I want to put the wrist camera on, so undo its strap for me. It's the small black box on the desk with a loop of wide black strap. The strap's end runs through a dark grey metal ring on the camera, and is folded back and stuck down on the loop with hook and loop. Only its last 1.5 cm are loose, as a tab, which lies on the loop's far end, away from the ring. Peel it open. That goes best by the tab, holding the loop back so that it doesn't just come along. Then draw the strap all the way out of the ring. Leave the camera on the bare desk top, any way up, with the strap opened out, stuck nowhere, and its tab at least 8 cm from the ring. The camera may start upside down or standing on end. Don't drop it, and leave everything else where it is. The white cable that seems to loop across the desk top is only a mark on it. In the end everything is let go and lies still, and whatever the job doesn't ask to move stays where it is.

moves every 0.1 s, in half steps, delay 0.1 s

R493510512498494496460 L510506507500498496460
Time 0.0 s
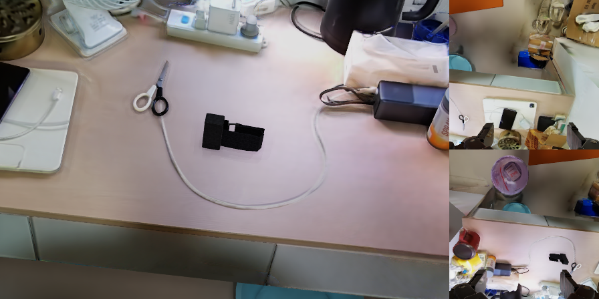C550 R583616353495588547400497495088 L403617342499588547400502495088

R484520523496488494460 L519510513503494492460
R464548552491474485460 L544526531505488484460
R444572578485460479490 L565540549508482476490
R427596603482446473460 L586552562510478469460
R413612620478436470460 L601560573511474461468
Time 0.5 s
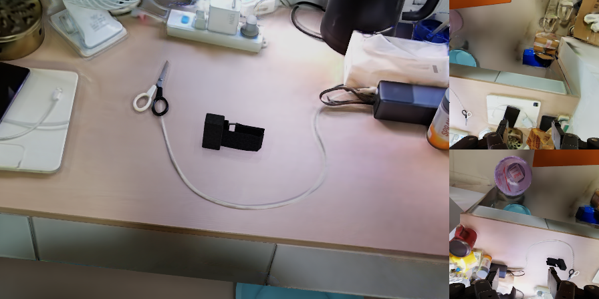C550 R579620358496590544401502486055 L408619345502587548401507491052

R404622632476430468466 L609566580511472457477
R400628635476426468467 L614568582511470455477
R398628639476422470471 L616570582509470455491
R398630641476422472484 L616570582509470453500
R398630641476420474500 L618570583507472452500
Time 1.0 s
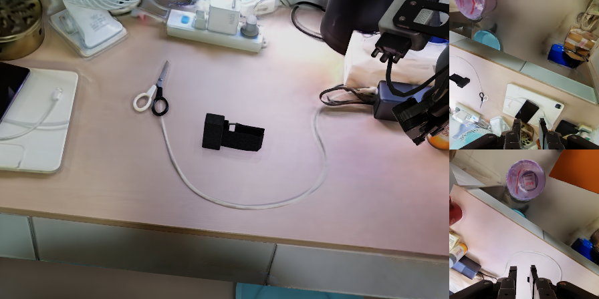C550 R564640380497596529416513447014 L425630358514582555408532476024

R398632641474420476500 L618570583507472452500
R396632641473418480500 L618570585506474450500
R396632641473418482500 L616570584506474450500
R398632641473418484500 L616570582504474450500
R398632641473418486500 L616570582504474450500
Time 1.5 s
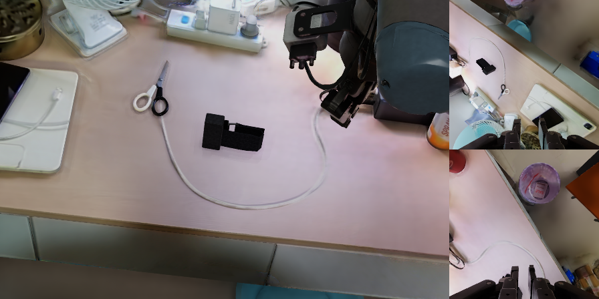C550 R551658399498599516443512418014 L441639370525576561422552467024

R400632635475422490500 L616570582502476450500
R404632632476426492500 L616570582502476450500
R416630616480442495500 L616570582500478448500
R427628601486456497500 L618570583500478448500
R440622584490472497500 L615570580500480450500
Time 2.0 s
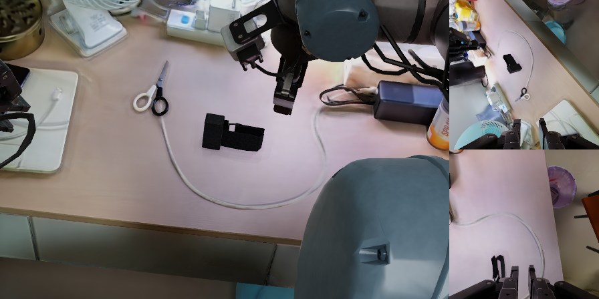C550 R535679420499600502482502402014 L460650384536566566445572458024

R449616571494484500500 L611568578500480450500
R460594553498492500500 L592554565499484458500
R469576542 L575544551498488466500
R480550527 L550530534500492478500
R487532517 L531518520499496486500
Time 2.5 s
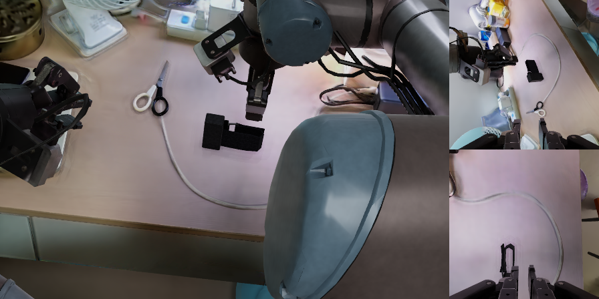C550 R529693429500600500488500401014 L474658394544558569465582454024

R493516510 L517510511498498494500
R496508506 L510504507
R498504504 L506502504
L504500502
hold
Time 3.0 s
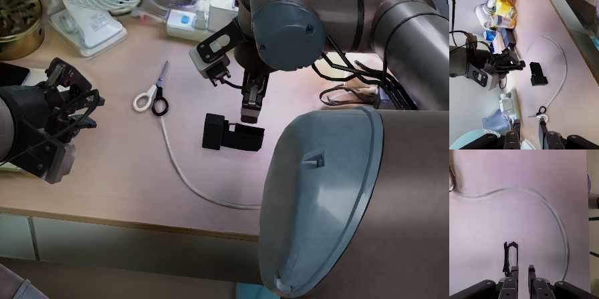C550 R528696430500600500488500401014 L477660396545556569469583453024

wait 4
R502506500
R502512500
R504524504500498500500
R506536504500496500500
R508544507
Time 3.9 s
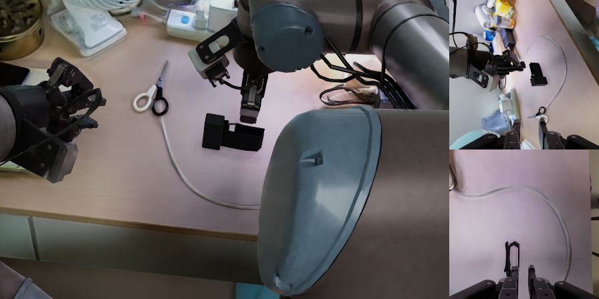C550 R528697431500600500489500401014 L477660396545557569469582453024

R510548507500494500500
R510550505
R508550503
R506550502
R504548500
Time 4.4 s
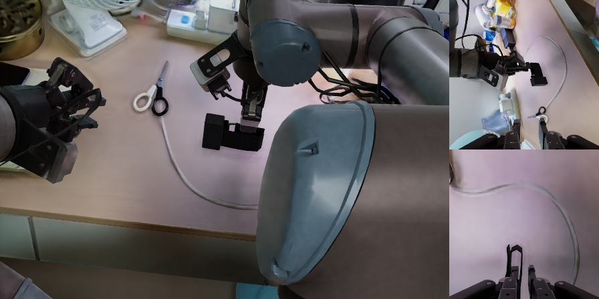C550 R529703432500600501491501400014 L477660396545557569469582453024

R502548498
R502546498
R502536496
R502528496
R502518496498500500486
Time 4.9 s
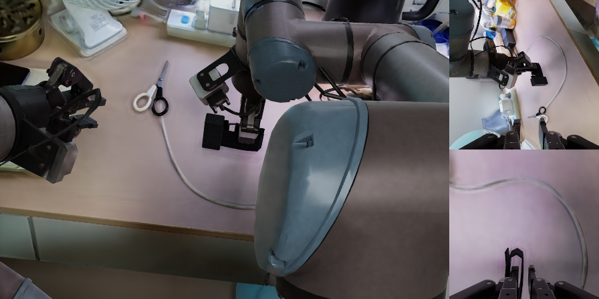C550 R529710432500600501491501400014 L477660396545556569469583453024

R502510498498500500486
R502506498498500500486
hold
R502500500500500500493
hold
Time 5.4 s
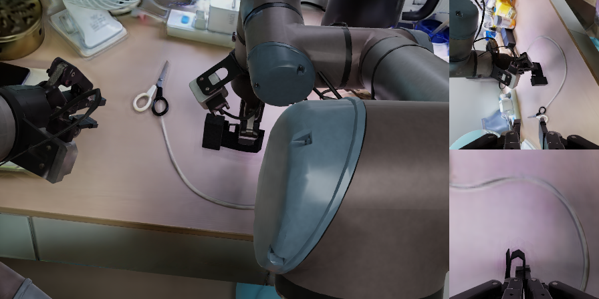C550 R529712432500600500491500400004 L477660396545556569469583453024

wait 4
R500490498500502500497 L502502500500498498500
R498480498500504500497 L504504502
R496458498502512504497 L510510505501496492500
R494436498504518506497 L516516505501496490500
R490430497505534512497 L520520507499496486500
R486430497509548519497 L524522508499496484500
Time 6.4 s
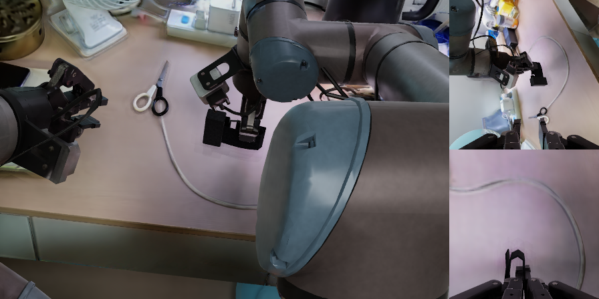C550 R529708431498600500487500401004 L478660396546555570472583453024

R482440495508564529497 L525524510499496482500
R480452495510576535497 L528526508497496482500
R478460494507584541497 L529526510497494482500
R478464494505588544497 L529526510497494482500
R478468494501590548497 L529524510497494482500
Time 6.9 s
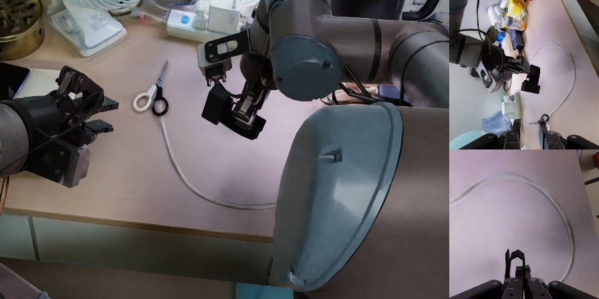C550 R527700431485599507456500410004 L481664398549551571481585451024

R478468494498590550497 L529524510499494482500
R476468494494590554497 L529524510499496482500
R476468494492588556497 L529524510499496482500
R476468494488586557497 L527524510497496482500
R478468494484584559497 L529524510497496482500
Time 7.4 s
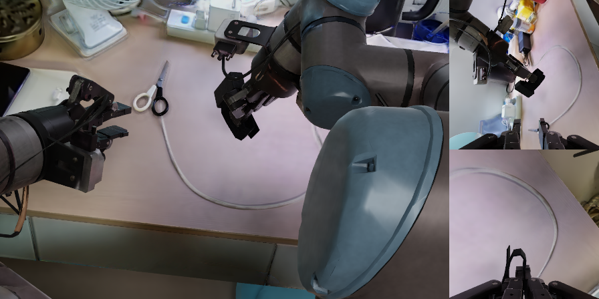C550 R523696430466592518422482440004 L485667399551547572491586450024

R478468492480582561497 L529524510497496482500
R478468492476580562497 L529524510497496482500
R478468492473578564497 L529524510497496482500
R478468492471574566497 L529524510497496482500
R478468492467572566497 L529524510497496482500
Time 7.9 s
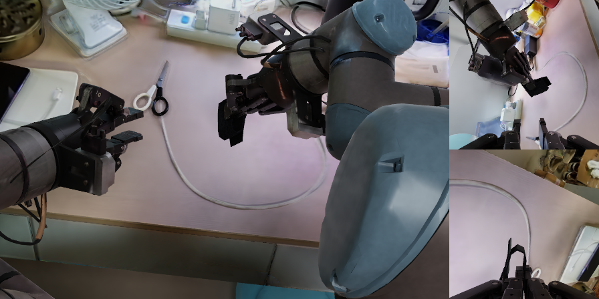C550 R520691429446579529416448485004 L490671401554542573501586449024

R478468492465568568497 L529524510497496482500
R478468492461566569497 L529524512497496482500
R478468492459562571497 L529524512497496480500
R478472492455558573497 L529524512497498480500
R478472492455556575497 L529524510497498480500
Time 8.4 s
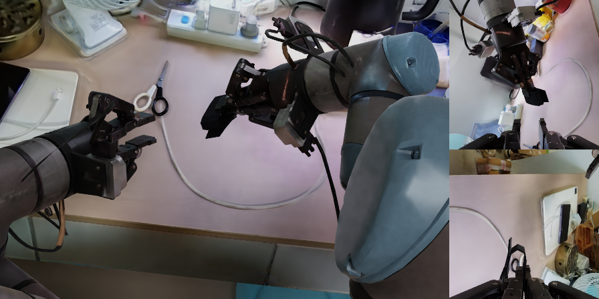C550 R517687428433565536437424520004 L493674402556538573510585448024

R480474493457548569497 L533526518497498484500
R482476493459542563497 L538528525497498486500
R486482493469530548497 L547532543499498490500
R490488495478520534497 L556536558499498492500
R494494498486510521497 L552532558
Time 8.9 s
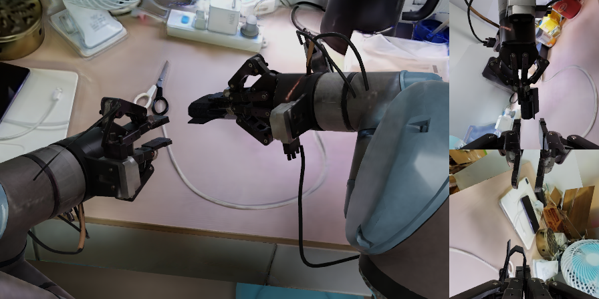C550 R514683427423548542473416548004 L499678406558535574517583447024

R496496498491506511497 L546528553
R498498500496502506497 L532522536
L520514524
L511510513
L506506506
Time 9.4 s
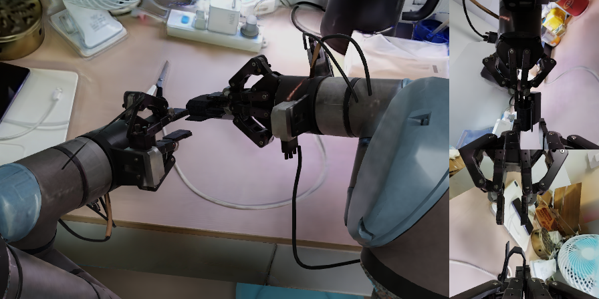C550 R513683426421545542481417553004 L505681413558533574519583447024

L504504502
L502504500
hold
hold
hold
hold
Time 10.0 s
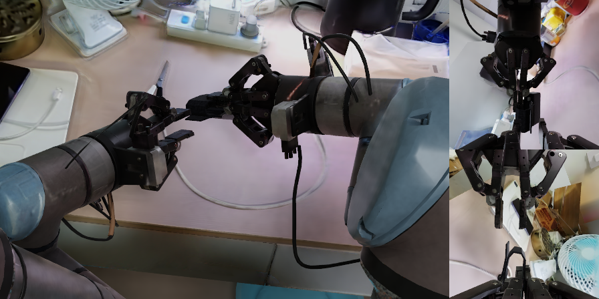C550 R513683426421545542481417553003 L505682413558534574519583447024

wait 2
L502504504
L503510510
L509516519
L512520527
L514520529
L516518529
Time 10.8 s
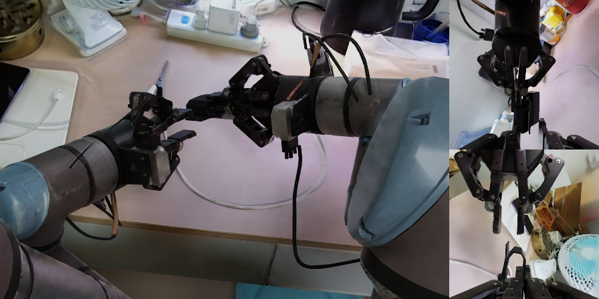C550 R513683427421545542481417553003 L506684415558534574519583447024

L514512523
L511508517
L507504511500500500476
L504502506500500500476
L502502504500500500476
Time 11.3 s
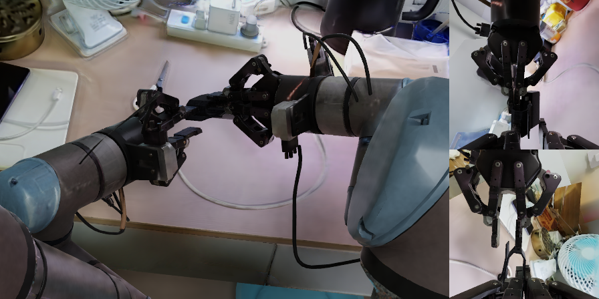C550 R513683427421545542481417553003 L508686418558534574519583447024

hold
L500500502500500500491
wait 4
R500500500490506505497 L498500498
R500500500479512511497 L496498496
R500500500458524521497 L493496491
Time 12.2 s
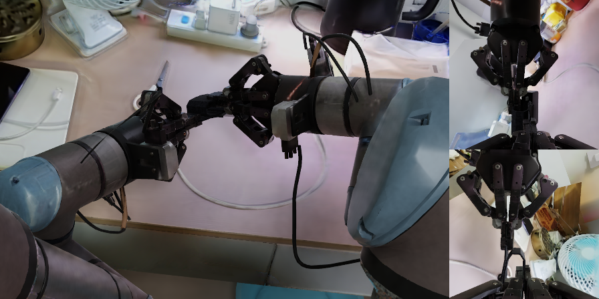C550 R513683426421545542482418554003 L508686418558534574519583447002

R500500500442534530497 L489494487
R502500500429542537497 L485488485
R502500500421546543497 L485486485
R502500500417548544497 L483484487
R502500500417548546497 L485482487
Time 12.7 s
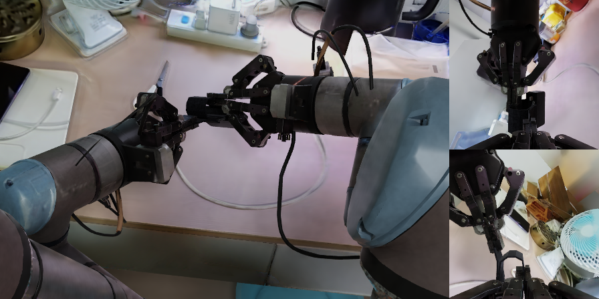C550 R513683426421545542508440580003 L507685417558534574519582447002

R502500500415550546497 L483480489
R502500502415550546497 L483478491
R502502502415550546497 L482476493
R502502502413550546497 L480474493
R502504502413550546497 L480472495
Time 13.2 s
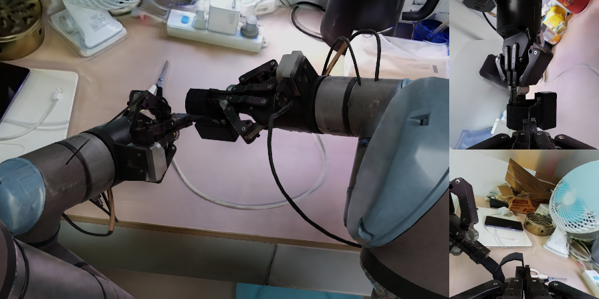C550 R513682426421545542537480591003 L505682415559534574519583447002

R502504500413550546497 L478470494
R502504500413550546497 L478466496
R502504502413550546497 L478462498
R502504502423544541497 L480464501
R502502502433538535497 L482466503
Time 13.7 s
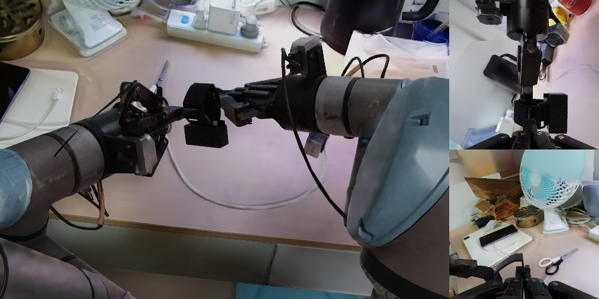C550 R513682426421545542558531575003 L502678415558534574519583447002

R502502502454526525497 L488474503
R502502502471518516497 L492482501
R502502502485510509497 L494488502
R502502502492506503497 L496494500
R502504500 L498496500
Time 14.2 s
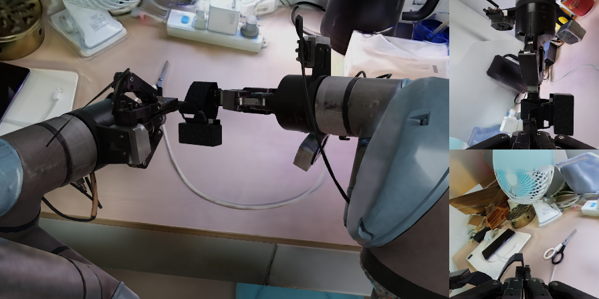C550 R513682426421545542561554557003 L500675415558534574519583447002

R502504500
R502504500
hold
hold
L500498500500500500540
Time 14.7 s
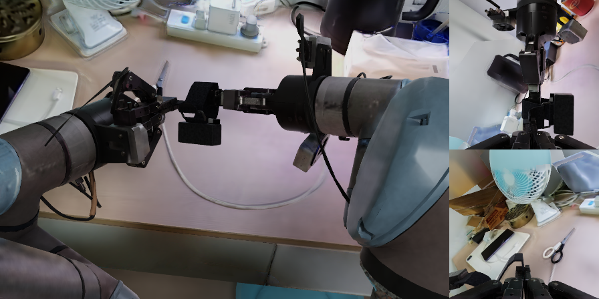C550 R514683426422545542562555556003 L500674415558534574519583447002

L500498500500500500540
L497500490502502502540
L493502481504502504540
L494510472515508517540
L494516466526514530540
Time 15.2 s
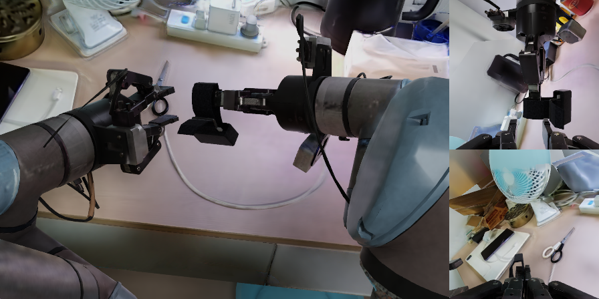C550 R514683426422546542562555556003 L499674414558534574518583448042

L502526466544522551540
L508532469559530568540
L514540473568534581532
L518546475576538590516
L520548477578538594507
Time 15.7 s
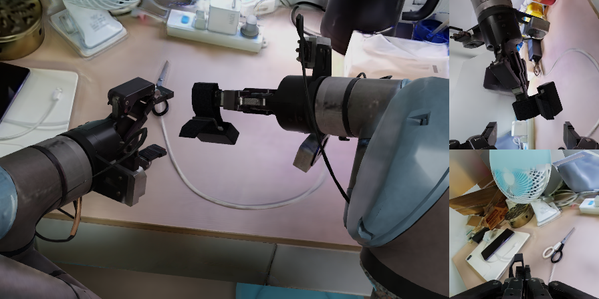C550 R514683426422545542562555556003 L499677409558532575489594468082

L520548477579538596506
L520550477579538598500
L522550477581538598500
L523548484576534594500
L527548490572532589500
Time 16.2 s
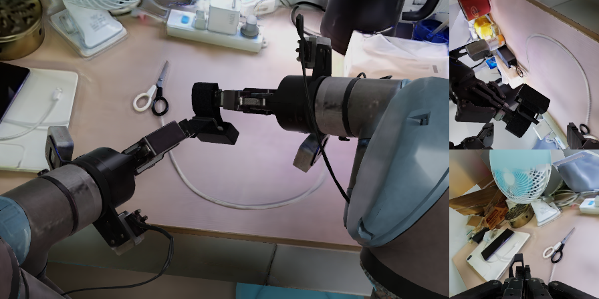C550 R514683426422545542562555556003 L502684406558529576442580513088

L533544508557524570500
L540540525542518553500
L538532533526512532500
L534526534515508519500
L524520526507504511500
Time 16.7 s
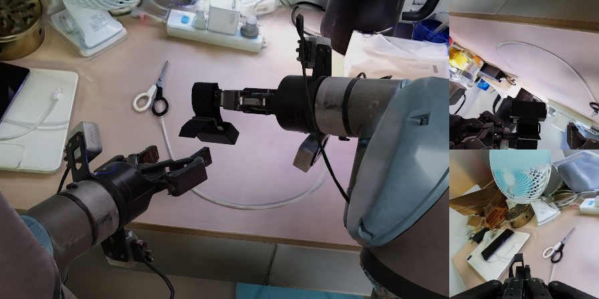C550 R514683426422545542562555556003 L507690408557527577422549540088

L517514515504502504500
L509510509
L506508504
L504506502
L504504500
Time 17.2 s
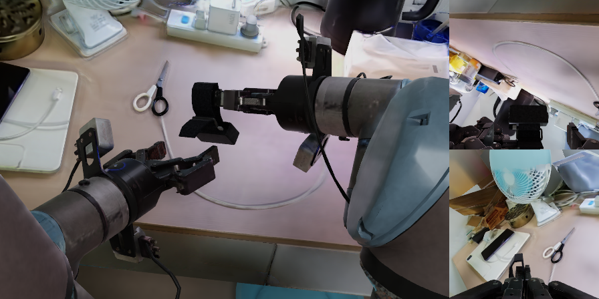C550 R514683426422545542562555556003 L509691410557527578421545542088

L502504500
hold
hold
hold
hold
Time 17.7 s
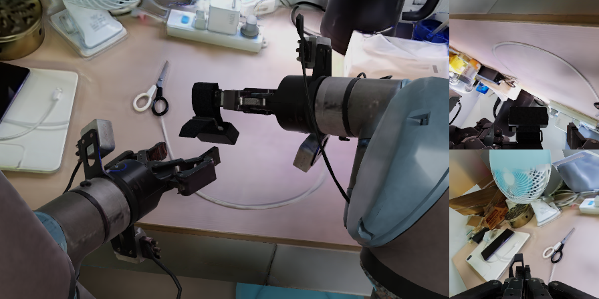C550 R514683426422545542562555556003 L509692411557527577421545542088

hold
L507500511
L514502523
L529508544
L540512561
L547518570
L549520572
L542518561
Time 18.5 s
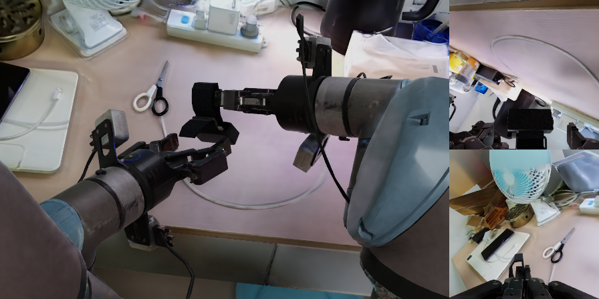C550 R514683426422545542562555556003 L515693418557527577422545542088

L533516548
L522512534500500502460
L513508521500500502460
L507506513500500502460
L503504508
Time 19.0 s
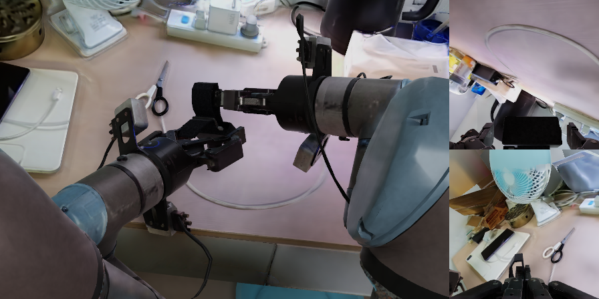C550 R514683426422545542562555556003 L519695424557527577421545542072

L502502504500500500460
L500500502500500500460
L500502500500500500460
L498502500498500500460
hold
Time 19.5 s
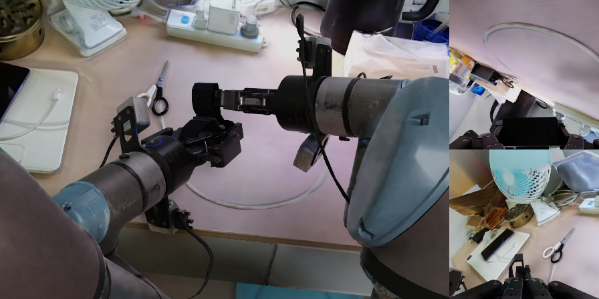C550 R514683426422545542562555556003 L519695424557527577421545542065

hold
R498498500502498500514
R498494502502498500513
R493480510502498500513
R489466517502500500513
R484452527500500500508
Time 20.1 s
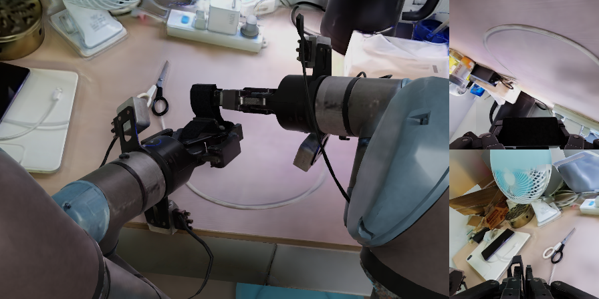C550 R513682427421545542562555556012 L519696425557528577421545542065

R480442533 L500496498
R477430536 L502496498
R475422540 L506502494
R478432534 L504502496
R482444531
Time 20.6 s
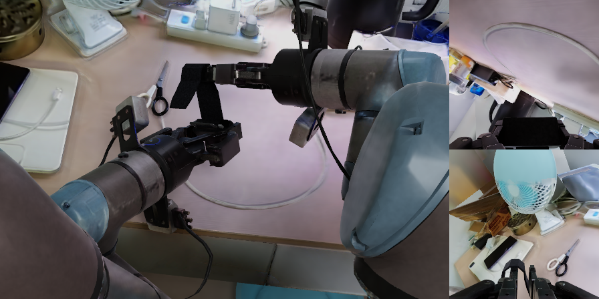C550 R511674431421545542562555556016 L519695425557528577421545542065

R486462521
R491474513
R495486508
R498492504
R500496502
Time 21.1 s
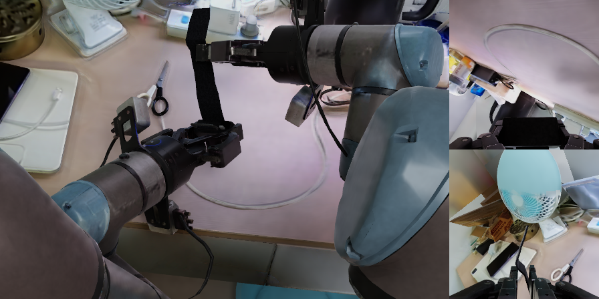C550 R509668435421545542562555556016 L519696424557528577421545542065

hold
hold
hold
hold
hold
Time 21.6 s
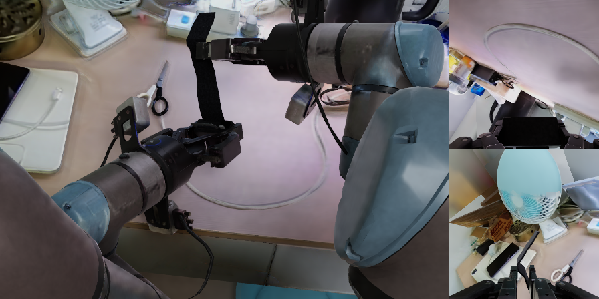C550 R509668435421545542562555556016 L519695424557528577421545542065

hold
hold
hold
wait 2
R506494498500500500524
R514488495500500500524
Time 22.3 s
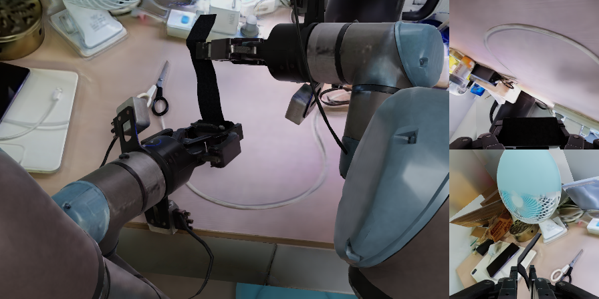C550 R509668435421545542562555556016 L519696424557528577421545542065

R535472490500500500524 L498500500496500504490
R553456486500500500524 L498502500489500507490
R578450477500500500515 L496506502471502520490
R594448469 L494506502454504533490
R615456458 L492512501435506545490
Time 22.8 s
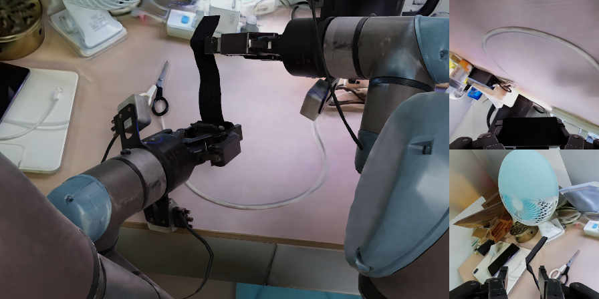C550 R514664433421545542562555556040 L519697425556534575420544540065

R628462447 L488514499422506555490
R638468442 L486514499414506560490
R643472436 L484512497409506562490
R647474434 L482510495405508563490
R647476434 L480508493401508565490
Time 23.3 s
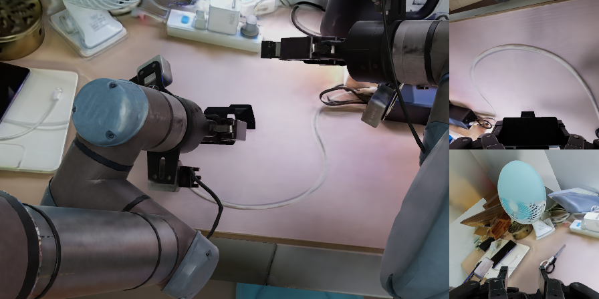C550 R536657425421546542562555556040 L518701426541577549409532526065

R645476434 L480506493399508567490
R643476436 L479506490395510569490
R620480444 L479514488395510569490
R599482455 L477518484395510567490
R566486469 L478534476408508558490
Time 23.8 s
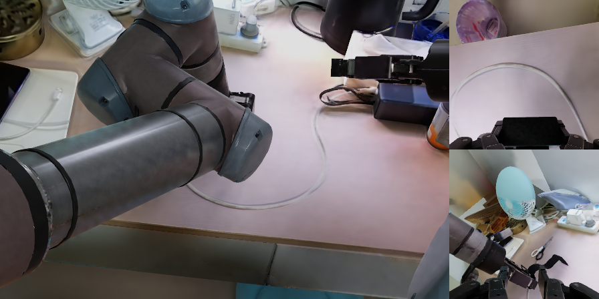C550 R556654416421545542562555556040 L516703426516598510403514519065

R541490481 L476552466422506549490
R523494490 L477568460443504536490
R512498495 L481578459462502523490
R508498499 L488574467479502513490
R504500500 L494566477490500505490
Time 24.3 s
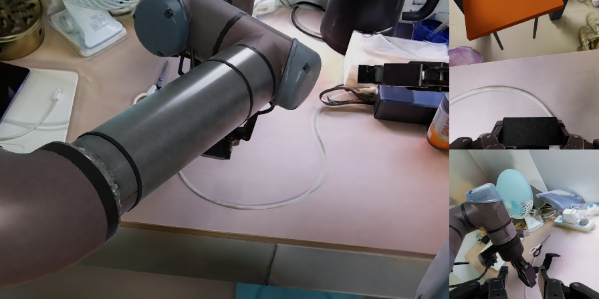C550 R561653413421545542562555556040 L513710422497598479402501519065

L499552486
L501540490
L502526494
L502516496
L502510498
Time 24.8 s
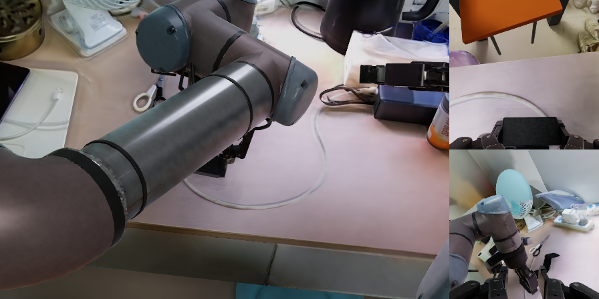C550 R561653413421545542562555556040 L512717420495597476402500519065

L502506498
L502504498
L502502500
L502502500
hold
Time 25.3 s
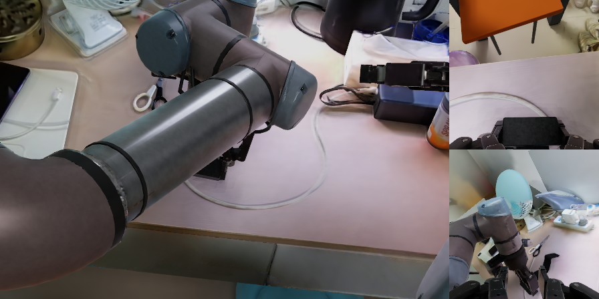C550 R562653413422545542562555556040 L513719420495597476402500519065

hold
hold
L500498500500500500523
L500496500500500500523
L500494502500500500523
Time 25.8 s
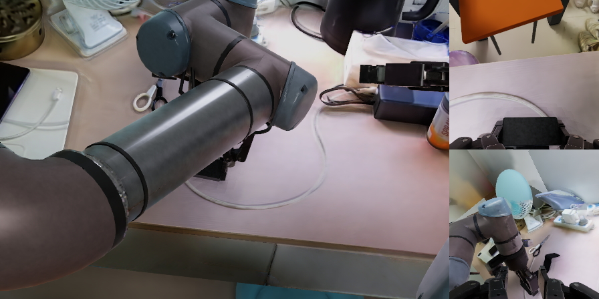C550 R561653413421545542562555556040 L513719420495597476402500519065

L500492502500500500523
L502472506500500500518
L501452510
L491420509504498500500
L479396507506494500500
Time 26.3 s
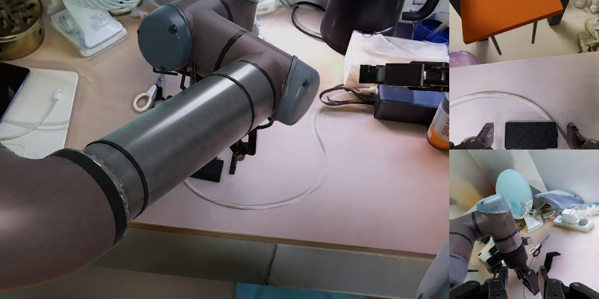C550 R561653413421545542562555556040 L513716420495597476402500519087

L451374490514488501500
L426360475520480499500
L401358457526474500500
L386358446530470498500
L380360441532468498500
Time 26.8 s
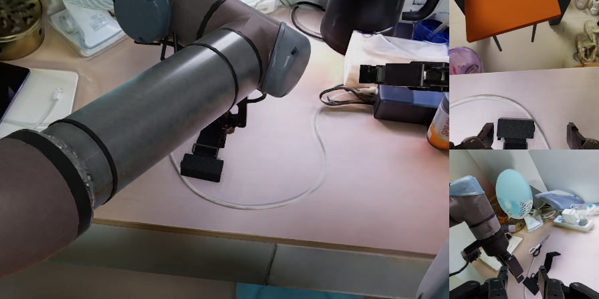C550 R561653413421545542562555556040 L506698418497598483401499512087

L378364437532468496500
L396386446526472498500
L413406456522476498500
L440438470514484497500
L463460481508490499500
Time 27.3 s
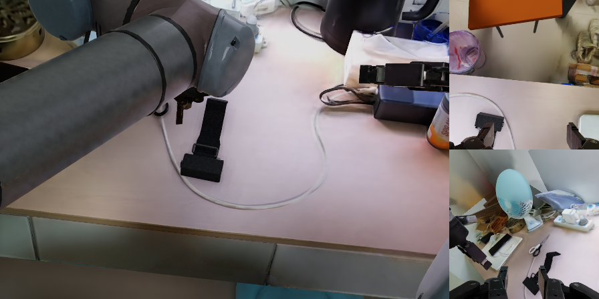C550 R561653413421545542562555556040 L489679410499600498400499495087

L479478490504494498500
L488488495
L492494497
L494496500
L496496500
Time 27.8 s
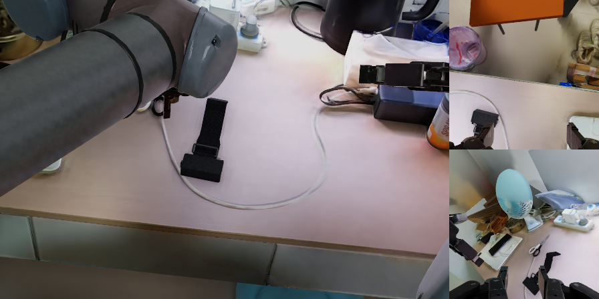C550 R561653413421545542562555556040 L487676408500600500400500493087

hold
hold
hold
hold
hold
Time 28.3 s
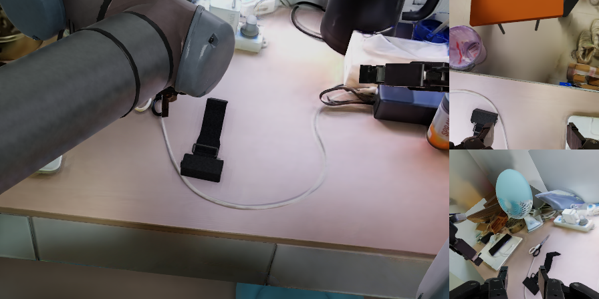C550 R561653413421545542562555556040 L486676408500600500400500493087

hold
hold
hold
hold
hold
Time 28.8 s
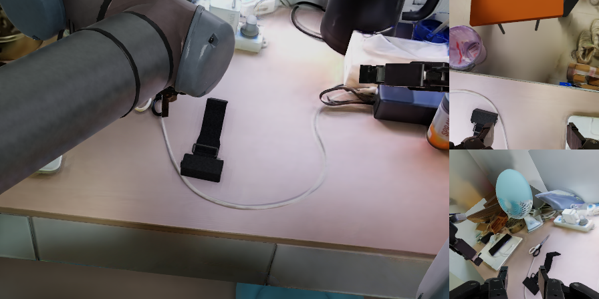C550 R561653413421545542562555556040 L486676408500600500400500493087

hold
hold
hold
hold
hold
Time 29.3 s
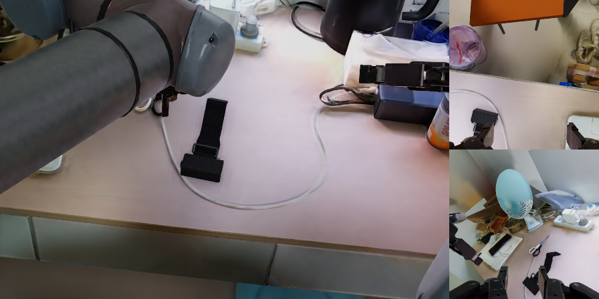C550 R561653413421545542562555556040 L486676408500600500400500493087

done
